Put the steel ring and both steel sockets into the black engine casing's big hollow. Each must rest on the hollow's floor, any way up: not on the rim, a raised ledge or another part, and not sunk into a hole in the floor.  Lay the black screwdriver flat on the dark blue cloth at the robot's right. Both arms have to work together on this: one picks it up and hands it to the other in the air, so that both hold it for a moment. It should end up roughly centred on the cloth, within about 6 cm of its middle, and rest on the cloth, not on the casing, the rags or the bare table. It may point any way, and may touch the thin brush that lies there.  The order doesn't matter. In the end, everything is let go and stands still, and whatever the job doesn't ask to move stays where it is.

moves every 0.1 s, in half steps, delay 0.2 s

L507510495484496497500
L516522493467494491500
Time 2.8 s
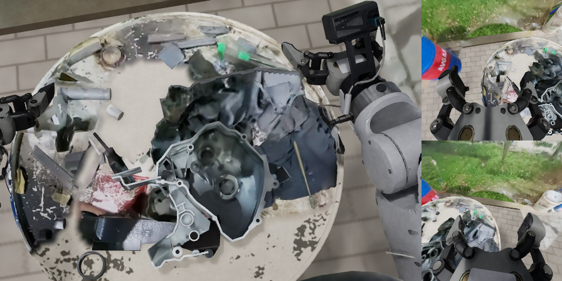C571 R543678358467527590594501535121e586702236 L429673329494558581600502506121e424683220

L526524493453492489500
L521532488442488492500e336292544
L508540481435484497486e400290559
L512542480434482495486e467316573
L516542481434480495460
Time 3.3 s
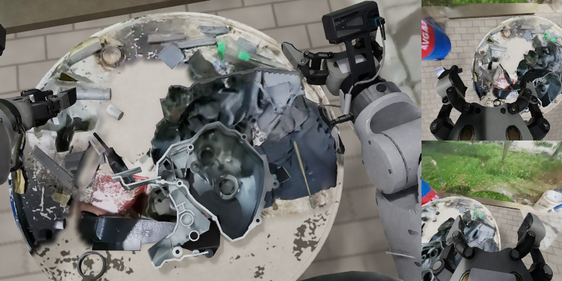C571 R543678358467527590594501535121e586702236 L438682326498587550599493515116e408658230

L521542486437480498460
L538554483445480497460
L543562480453476499466
L558582473469472500478
L569594471487468505490
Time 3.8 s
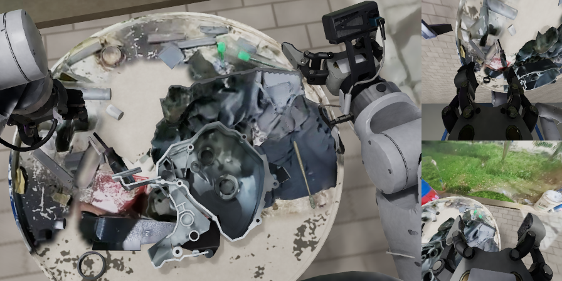C571 R543678358467527590594501535121e586702236 L448696320502600499594499535053e413630246

L565586470501474504500e525446515
L557570473512482502500e526396511
L517536487515484507500e517398507
L495528487508482510500e514426503
L482520486502486509500e508454502
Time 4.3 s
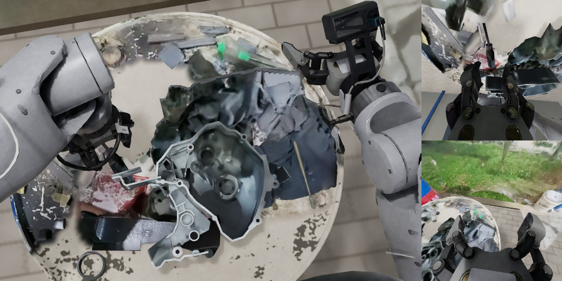C571 R543678358467527590594501535121e586702236 L462710316503600497588499548044e421628252

L483506494501496506500
L496500499
hold
hold
hold
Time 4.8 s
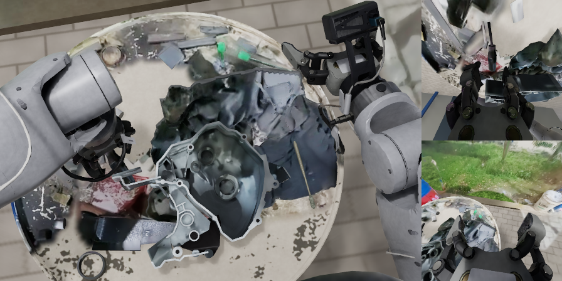C571 R543678358467527590594501535121e586702236 L461713314499600500584501554044e422620252

L500524500
L500550502
L503564496
L503560496
L500546498e520508510
L500536498e522498511
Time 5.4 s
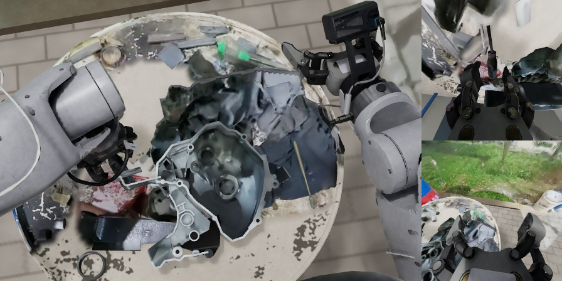C571 R543678358467527590594501535121e586702236 L461722315499600500584501554044e423624253

L494518501501500504466
L498506502500500502466
L502502500500500500478
L500500498500500500486e507490504
L500500498500500500486e507490504
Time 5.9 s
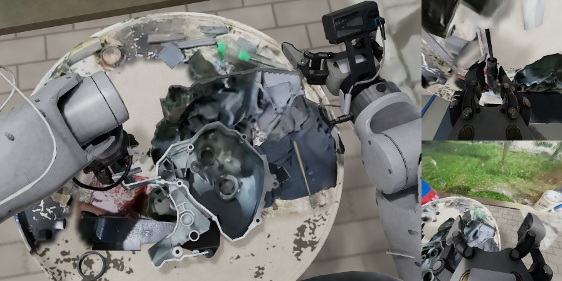C571 R543678358467527590594501535121e586702236 L461728315499600500584501554025e426625255

L498502498500500502486
hold
hold
hold
hold
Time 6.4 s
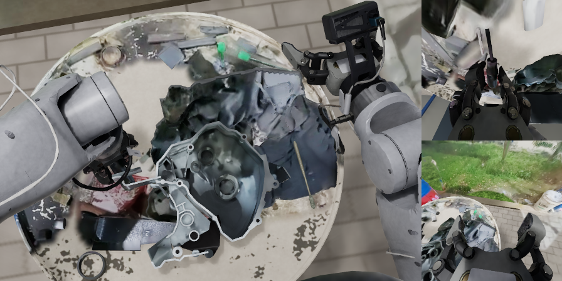C571 R543678358467527590594501535121e586702236 L461728315498600500584501554025e428624255

L516484522
L530468545
L535430558
L531402557
R478500487493488505491 L527400546522512490490
R457498473484476511491 L525414536540524482490
R438490461476466518480 L529422518546530475490e413446448
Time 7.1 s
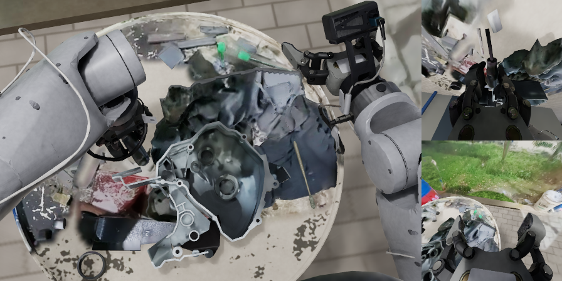C571 R541679357463529588593503538119e586701237 L469712326501600505586497551025e433618256

R426486452473458521485 L540422516550534473490e419460445
R418488451471456523476 L534424515552534474490
R418490451471456523484 L534426513550532473490
R418488451471454523476 L534426513550532473490
R418490451469454522484e506476550 L536424515552532474490
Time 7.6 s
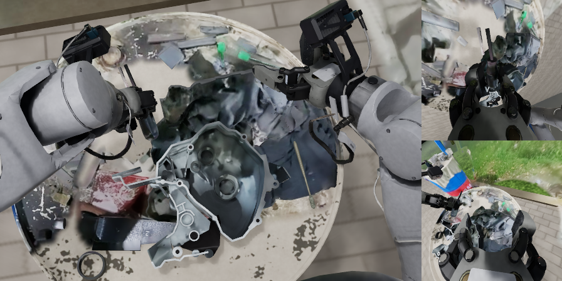C571 R523678345432538563573528562090e584700243 L477696330527588540591464519025e416610246

R418490453469454520476e512474551 L532428515550532473490
R422498452470454516484 L532430515550532473490e461540470
R436496463476464516483 L522444513541526478490e473540480
R447494471481472514491e506480532 L518456510532520482490
R471496484491486506495e518486520 L509476508516510491490
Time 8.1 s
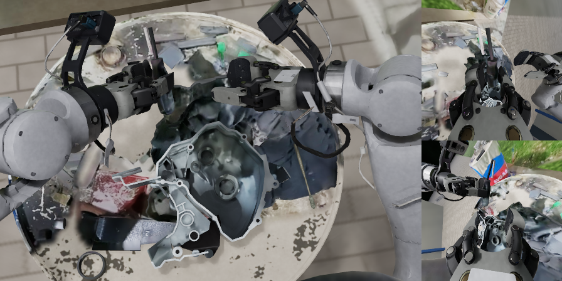C571 R502676331408533519536558573055e582695253 L486677334559554560579445471025e405615237

R496506499 L499490506
L498496502
L500496502
L500496502
L500496500
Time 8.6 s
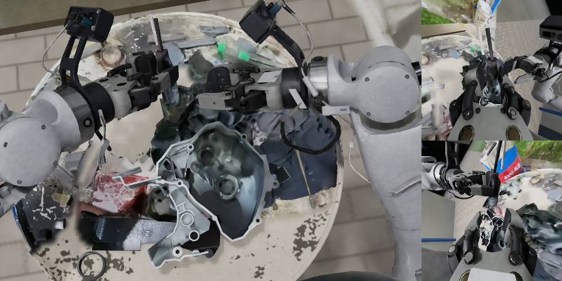C571 R497676328405530509527563572049e582693257 L488673335566544561573444461025e403618236

L500496500
L500496500
L500496502
L500496502
L500496500
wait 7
R478508500498500502500
R455516501495502503500
R445520499e496496507
R447516498e504492513
R463516501
R469512502
R482506500498500500461
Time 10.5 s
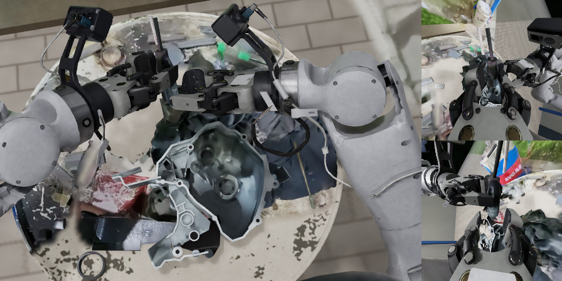C571 R486679328405529509527565571049e581692258 L488673335566544561573444461025e403618236

R492502498498500500461
R498500500500500500473e513496505
R498500500500500500486e513496505
R500500498500498500486
R500500498500498500486
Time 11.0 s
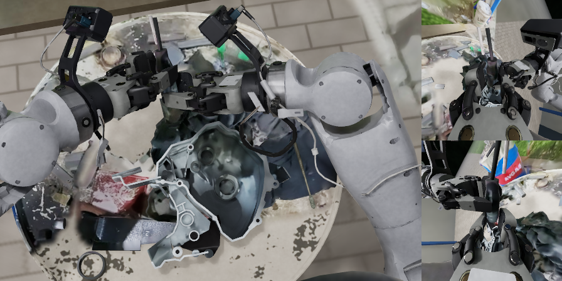C571 R484680328405530510528565570025e581691259 L487673335566544561573444461025e403618236

hold
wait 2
L500500500500498500518
L500500500500498500518
L500500500500500500515
hold
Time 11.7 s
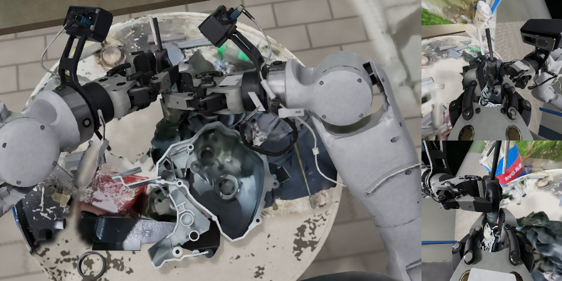C571 R484680328405530509527565571025e581691260 L488673335566544561573444461039e403618235

L477488483
L456476465
R527500499502500498490 L446498473489484506500
R554498497505498495490e551492502 L450526486475470511500
R580520500517488475490e576472519 L464552495466464516500
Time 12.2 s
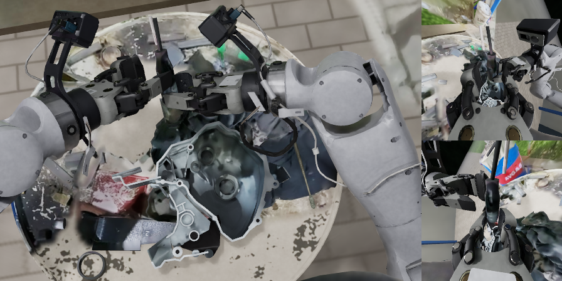C571 R485680328405530508527565571025e584690260 L481671331562547563576444466042e401616232

R591546502531480455490 L468562506462458517500
R593550506537474450490 L478570510460458516500e530508543
R593550506537472450490 L477568514462458517500e536516552
R595548507534470452490e572436529 L477568514462456517500
R597548505532470451490e574430525 L476568516462456517500
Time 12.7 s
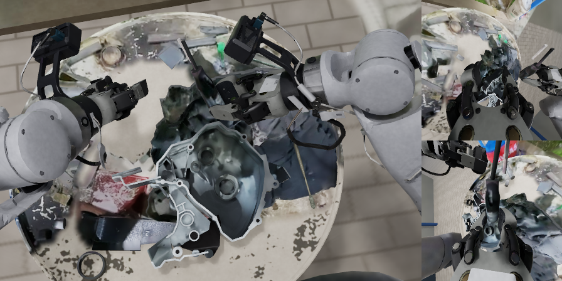C571 R504688327416554502528540587025e596683264 L472685332532573561587452511042e404615235

R599542506528466451490 L476568516462456517500
R593530504524460452490 L474570517462456517500
R582518506520458453490 L476570516462456517500
R588516508520460451490 L474570515462456519500e640480567
R590516510520460451490 L473556515470464518500
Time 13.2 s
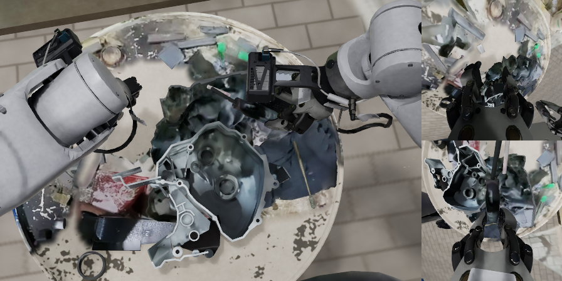C571 R527700326449586495501507600025e609665272 L465704335497594533576480562042e423619251

R586516509520458451490 L465534522480472518500
R578526508517464456490 L475518511490484510500
R575534505513470464490 L484504507498496508500
R547554501506482479490 L492500500e522484500
R522566500502494492490 L496500501e526480501
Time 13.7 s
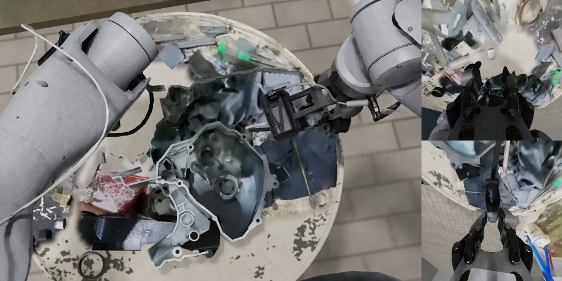C571 R546706327484599497470498595025e615646277 L462713337484598515563499578042e446617260

R505548495e502504498 L489498502
R505520495 L492498500
hold
R501498504
hold
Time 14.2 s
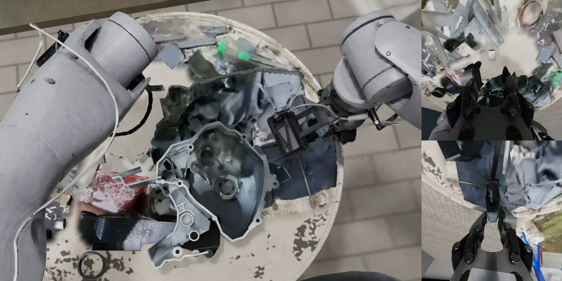C571 R550715326490599498465499593025e615646277 L461713337483597515563499578042e449616261

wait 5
R498528500499502504490 L495524505500498500500
R496558499499502506490 L492548509500496500500
R500564492 L493564507
R500552490 L495560505
R495528493498502502514 L493546505
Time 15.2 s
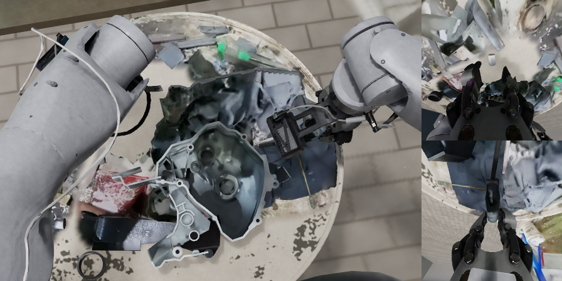C571 R550721327487599499466497594025e615647276 L460719339482597515561499579042e450620261

R497512495498502502512e497484505 L495536503e520526502
R498502500500500500509e498476508 L498520502500500500466e520512502
R505498503 L498508500500500502466
L500502500500500500477
L502500500500500498491
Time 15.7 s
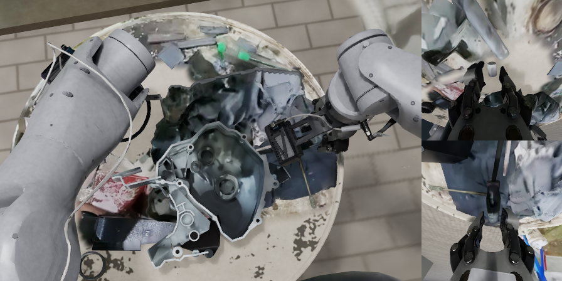C571 R550726326487599498466498594035e615647277 L458727340482597514561500579018e454627262

L502500500500500500491
L502500500500500500491
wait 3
R504470503 L508472489
R509436504 L517442479
R517416516502518509500 L528416473498516500490
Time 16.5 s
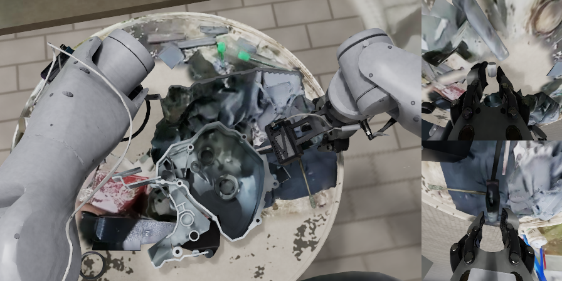C571 R550725326488599497466498594035e616646276 L459727339482597514561499579018e454625262

R526418524503534515500 L537412467498530500490
R539424530504548521506 L545418460496548501490
R540426533507556526506e559470453 L548422457496562501490e517402469
R542428533506560530508e560476445 L548434455495566503490e519416467
R545428531505560527505 L542444455495564505490
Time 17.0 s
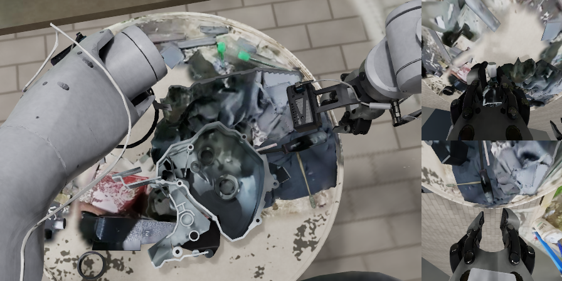C571 R555705331473596505498494600040e625639270 L469707330489598516583501555018e452603257

R547428532505560527506 L546464454493564503490
R543428531505560527500 L548474455493564503490
R538440526503550523500 L548486453493564503490
R529452520504538519500 L550494455495564503490e496482489
R514474509504520509500 L548498453495566503490e491490492
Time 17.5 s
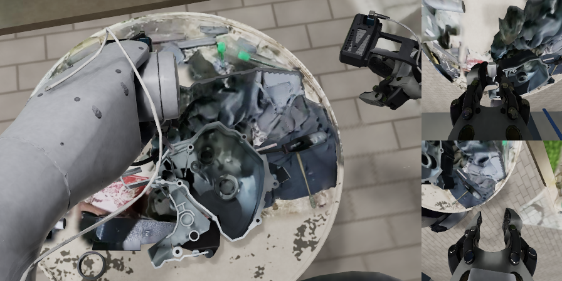C571 R565689339459588526549497587048e635635259 L480699318496599516600504500018e455590251

R505490503 L555498452492566500490
L550498453493564503490
L550498455495564503490
L550502453493564503490e502500500
L550504455493564503490e497506505
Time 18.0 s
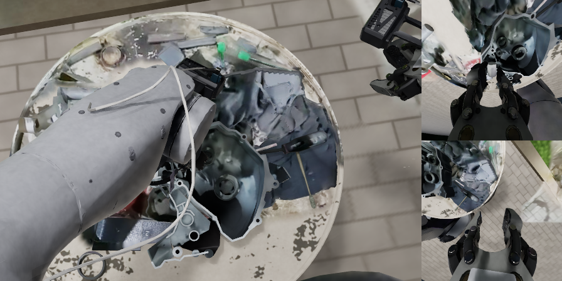C571 R567686340458585531557498582048e638635255 L493699307502599512583505444018e457587249

L552512453492564500490
L551516451494564501490
L550522453494566501490
L551526451493566503490e509526518
L542524462496552501490e500530520
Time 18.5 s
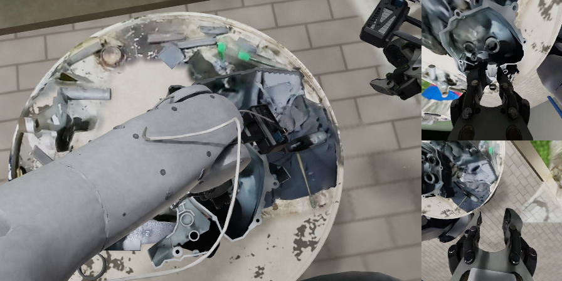C571 R567686340458585531557498582048e638635255 L503701297505600505543502410018e459588250

L539518467494540499490
L519508486498520500490
L509502496
hold
hold
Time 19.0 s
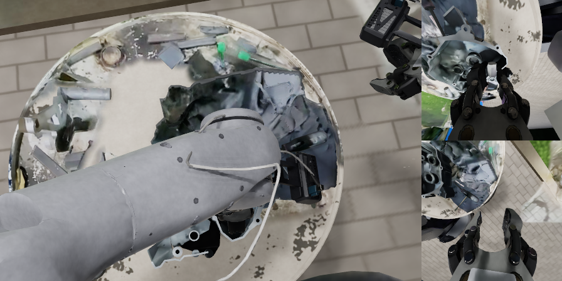C571 R567686340458585531557498582048e638635255 L511705290505600500509499400018e461593253

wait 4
L500526502
L500550502502500502490
L496562497
L499558496e489554526
L498548498e479552524
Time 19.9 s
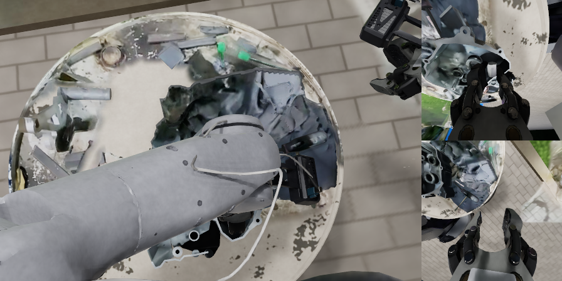C571 R567686340458585531557498582048e638635255 L511711290504600501509501400018e462595254

L504538493
L503520496498500500514
L500508500500500500507
Le489512504
Le489510504
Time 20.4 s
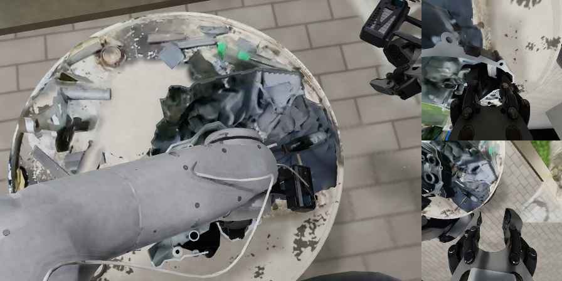C571 R567686340458585531557498582048e638635255 L512719290504600501509500400026e460604258

hold
hold
hold
L498472498
L498440500
L475412503
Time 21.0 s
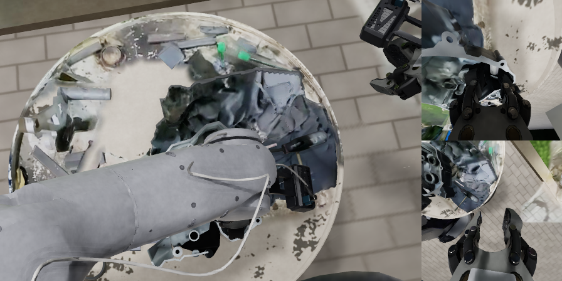C571 R567686340458585531557498582048e638635255 L511719290504600501509500400024e458604258

L451404502502502500500e433448470
L412426503502504502500e404462468
L390452500502506500500
L370478496502504500511
L368488496502504500511
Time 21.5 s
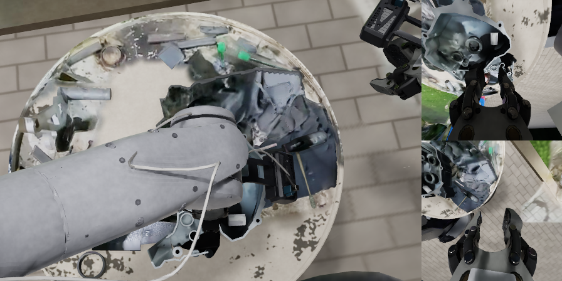C571 R567686340458585531557498582048e638635255 L496700290503600501505501400024e442594250

L367496494500504500511e393510452
L366500495500504500505e394522448
L369514494500502500500
L373524493500504500500
L381548492
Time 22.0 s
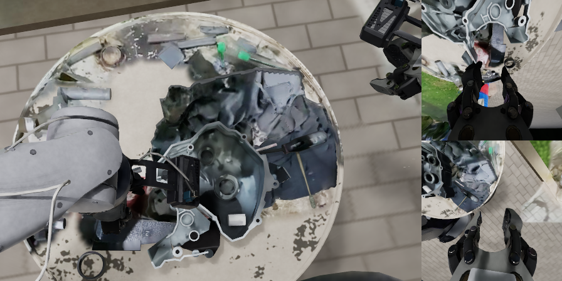C571 R567686340458585531557498582048e638635255 L466698290502600503500503400038e419594240

L389568494500502500500
L412568490e452558476
L435556491e465546483
L470530496
L490510498
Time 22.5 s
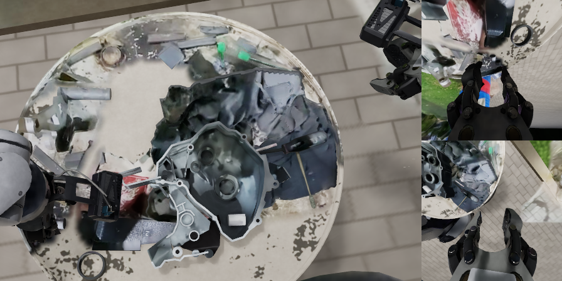C571 R567686340458585531557498582048e638635255 L439711289502600504497504400038e404604231

hold
hold
L498524500
L500550502
L502560500
L502556498
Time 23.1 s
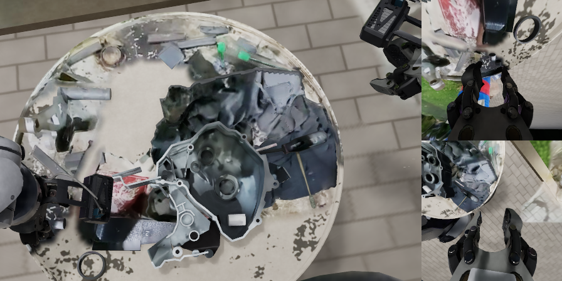C571 R567686340458585531557498582048e638635255 L436716289502600504497504400038e403608231

L502544500
L502534498
L502518500500498500469
L500508500500498500469
L500502502500500500480
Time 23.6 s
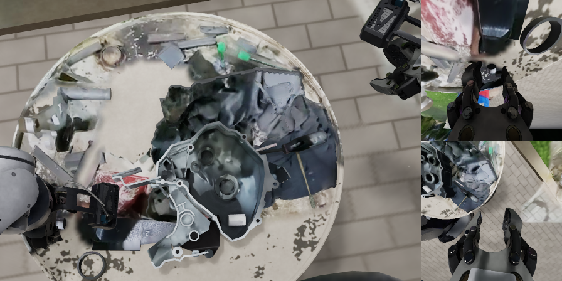C571 R567686340458585531557498582048e638635255 L437727289502600503498503400033e404614235

L500500500500500500492e507492506
L500500500500500500492e507492506
L500500498500500502492
L500500498
hold
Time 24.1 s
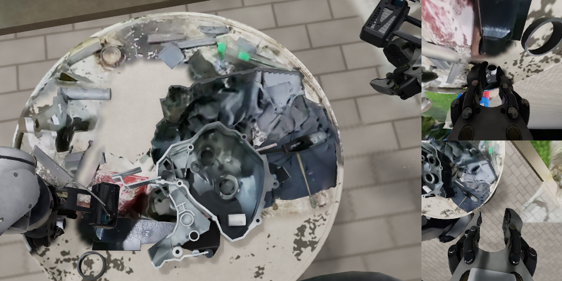C571 R567686340458585531557498582048e638635255 L437727289502600503498504400017e405613236

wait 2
L512472502
L525442507
L548412514504498501490
L564400517507494504490
L582398519511490506490
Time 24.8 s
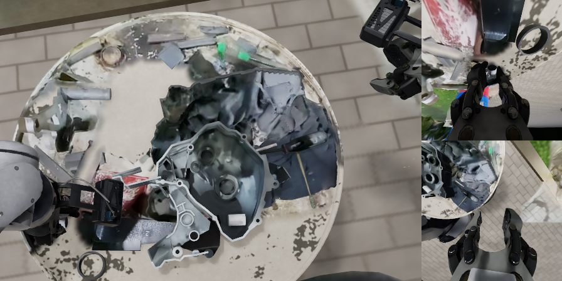C571 R567686340458585531557498582048e638635255 L440720289501600503499503400017e406609236

L592400519513488507490
L611430518516486509490e557462530
L622460521518484512490e574484550
L636488511514484511490
L638498514516482511490
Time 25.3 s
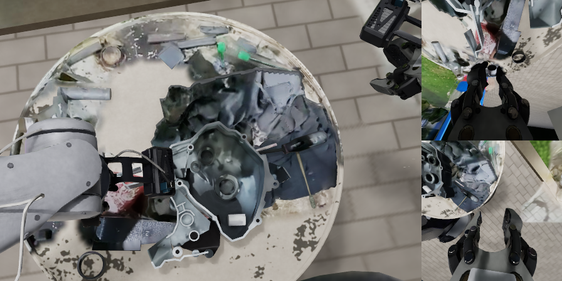C571 R567686340458585531557498582048e638635255 L462699294493599514513515402017e418596240

L637510517516482511490
L636520515516482511490e622542561
L610524512513484509490e601548545
L591526506507490504490
L546514505504494503490
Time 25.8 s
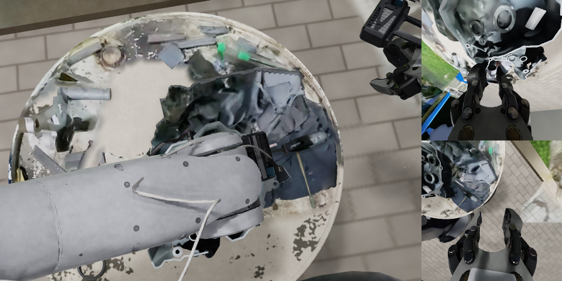C571 R567686340458585531557498582048e638635255 L496701298479594526528532410017e445600255

L518506500
hold
hold
hold
hold
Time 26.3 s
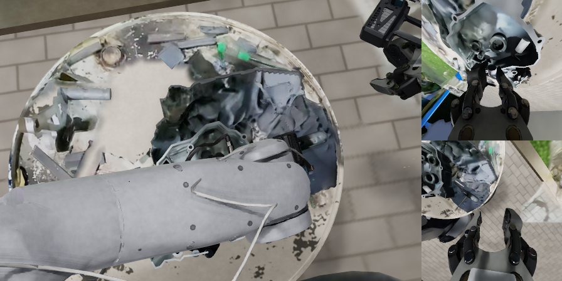C571 R567686340458585531557498582048e638635255 L502703299477593527530534411017e454604258

L495524505
L490546510
L485556513
L485554513
L487542512
L490534508
L495518505500500500514
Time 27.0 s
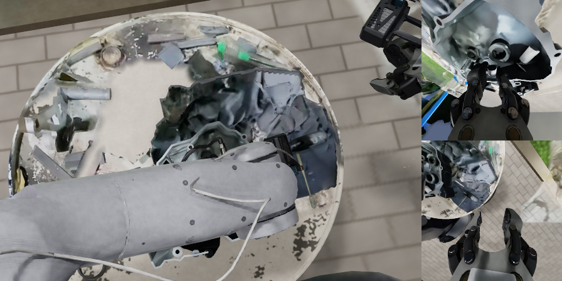C571 R567686340458585531557498582048e638635255 L500713301477593527531534411017e455609260

L498508502500500500508
L500502502500502500506
Le494508501
Le494508501
hold
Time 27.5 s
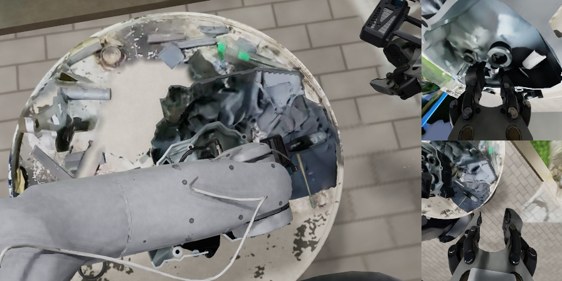C571 R567686340458585531557498582048e638635255 L499717302476593527530534411025e455612260

hold
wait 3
L506472493
L513444484
L516412473500496498500
L509396463501494496500
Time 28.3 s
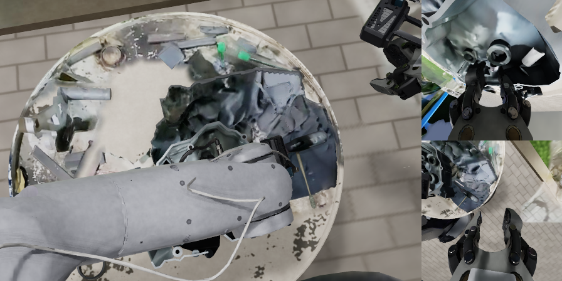C571 R567686340458585531557498582048e638635255 L499714301476593527530533411025e453611260

L460442453498482487500
L413494446495470483500
L382518437491464482540
L384514436492464480540
L384510436492464480533
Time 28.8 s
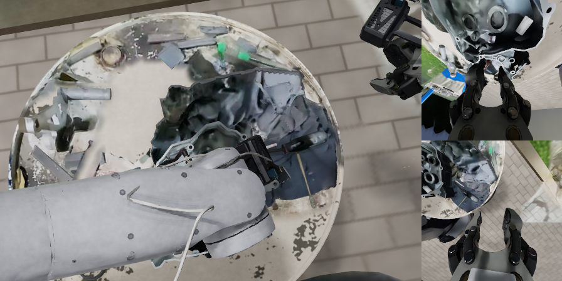C571 R567686340458585531557498582048e638635255 L487701289482596520550527418036e434603251

L384506436492464480513e361528409
L390526439492466480500e375544403
L397550443492466480500
L420556451493474486500
L440550461494480491500
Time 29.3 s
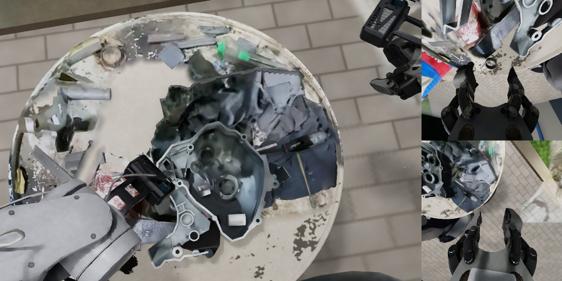C571 R567686340458585531557498582048e638635255 L459707274495599511576511436069e405608233

L472528478497492495500
L490510490
Le495508495
Le496508497
hold
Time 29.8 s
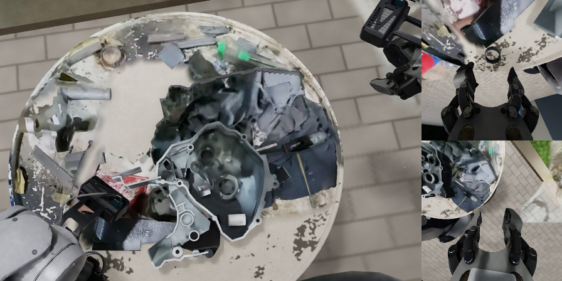C571 R567686340458585531557498582048e638635255 L452713270498600508581506442069e397613224

hold
hold
L502526502
L501550504
L498562502
L498558500
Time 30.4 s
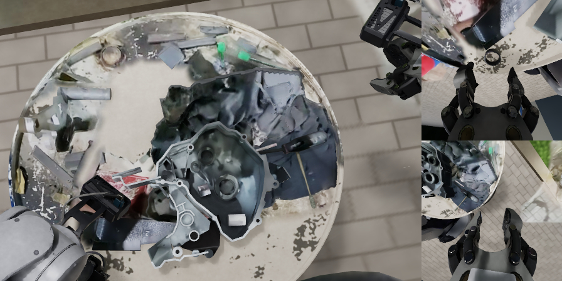C571 R567686340458585531557498582048e638635255 L452715270499600509581506442069e397615225

L498546502
L498536500
L498520500500498500463e500518502
L498510498500498500463e496512497
L500502500500500500475
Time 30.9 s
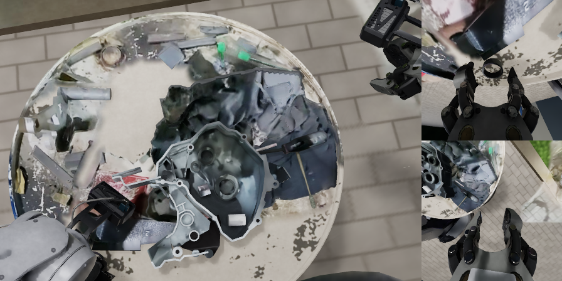C571 R567686340458585531557498582048e638635255 L452727271499600508581506442063e398619229

L500500502500500500487
L500500502500500500487
L500500500500500500487
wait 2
L510468490
L518436479
L546408505504498501490
L565400531507496504490
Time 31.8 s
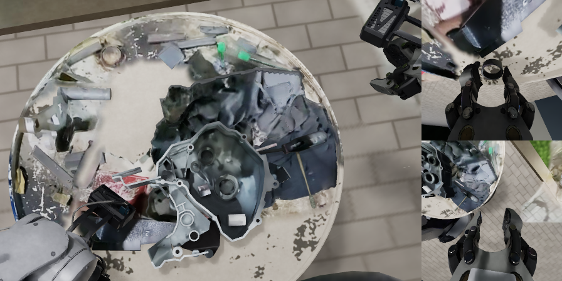C571 R567686340458585531557498582048e638635255 L453724269498600507581505442046e399619229

L590410561511496504490
L601426573511496506490e571486582
L610458583511496506490e591504594
L620484585509494504490
L618498583509492506490
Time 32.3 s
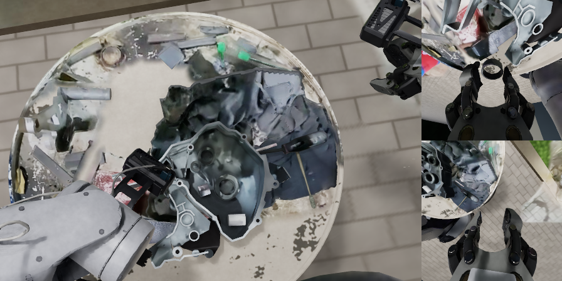C571 R567686340458585531557498582048e638635255 L472703280493599513584513447046e410613240

L618498585509492508490
L618498583509492508490
L620498585511492506490
L598498571509494506490
L578498557507494506490
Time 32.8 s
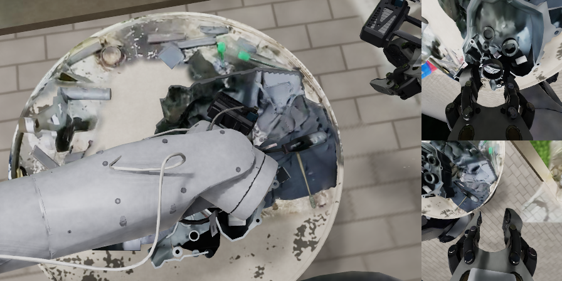C571 R567686340458585531557498582048e638635255 L501702301486597521586522454046e439615258

L540498533
L512500511
hold
hold
hold
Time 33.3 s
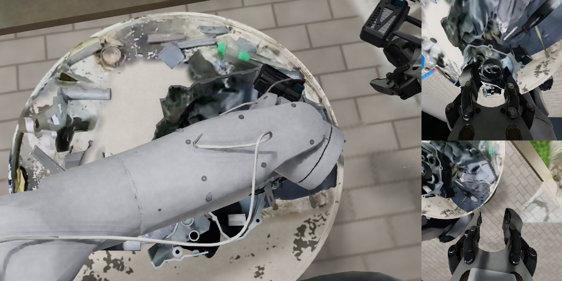C571 R567686340458585531557498582048e638635255 L514701311483596524587526458046e457618261

L493526505
L488548510
L487560512
L491556513
L494544509
L495534505
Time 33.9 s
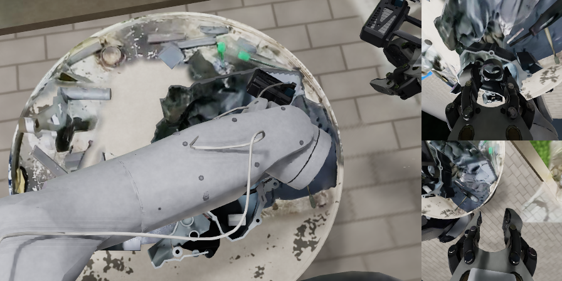C571 R567686340458585531557498582048e638635255 L511710313483595524587526458046e457622262

L497518504498500500514
L500508502498500500506
hold
hold
hold
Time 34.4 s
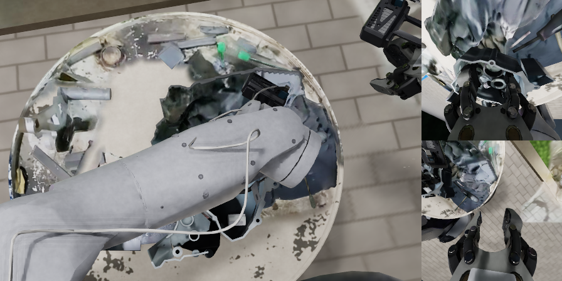C571 R567686340458585531557498582048e638635255 L510716314483596524587526458052e458625262

hold
L506474493
L509446486
L497414485503504496500
L479400482501508494500
L435416487498514487500
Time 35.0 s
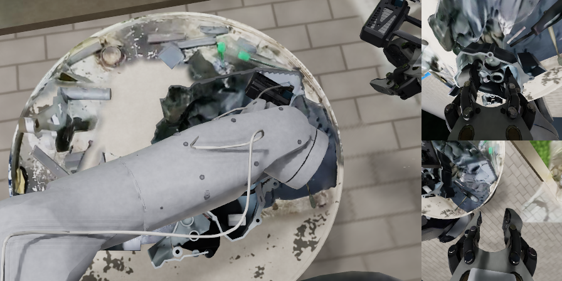C571 R567686340458585531557498582048e638635255 L511707311483596523587525457052e452621261

L404436491498522481500
L381448494498520479500
L385448491500520480500
L387448492500520480500
L387448494498520479500
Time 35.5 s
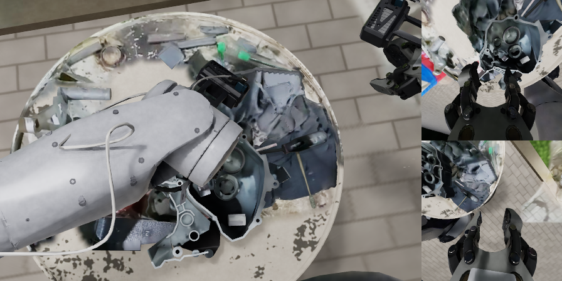C571 R567686340458585531557498582048e638635255 L489691308502598521580512441052e426612252

L407456498499514484500
L427466498500510488500
L466482497499506494500
L487492502
L504496501
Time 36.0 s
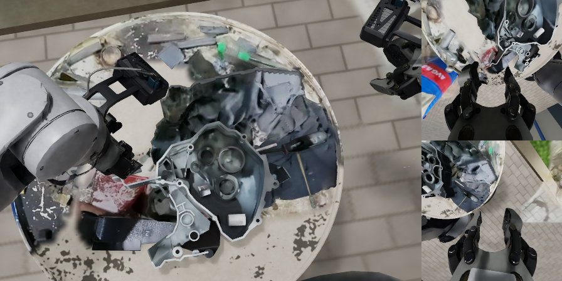C571 R567686340458585531557498582048e638635255 L469683306516597519572502431052e407611238

L502496500
L502496500
L502496500
L502496500
L502496500
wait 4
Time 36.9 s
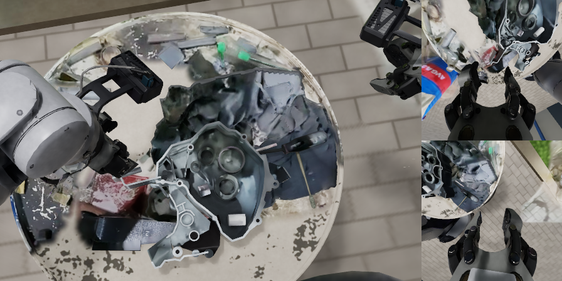C571 R567686340458585531557498582048e638635255 L469682306516597519572501431052e406611237

hold
hold
hold
hold
hold
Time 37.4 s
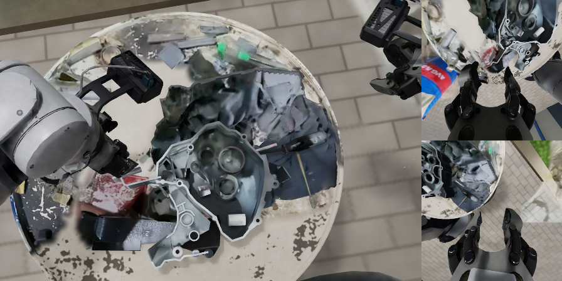C571 R567686340458585531557498582048e638635255 L469682306516597519572501431052e406611237

hold
hold
hold
hold
hold
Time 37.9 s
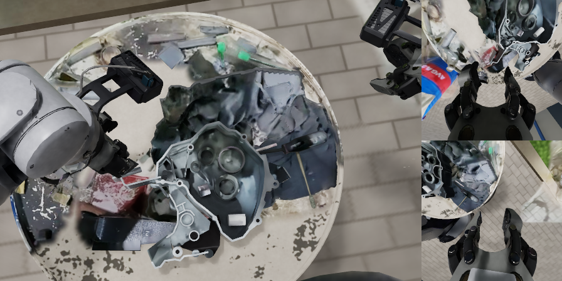C571 R567686340458585531557498582048e638635255 L469682306516597519572501431052e406611237

done
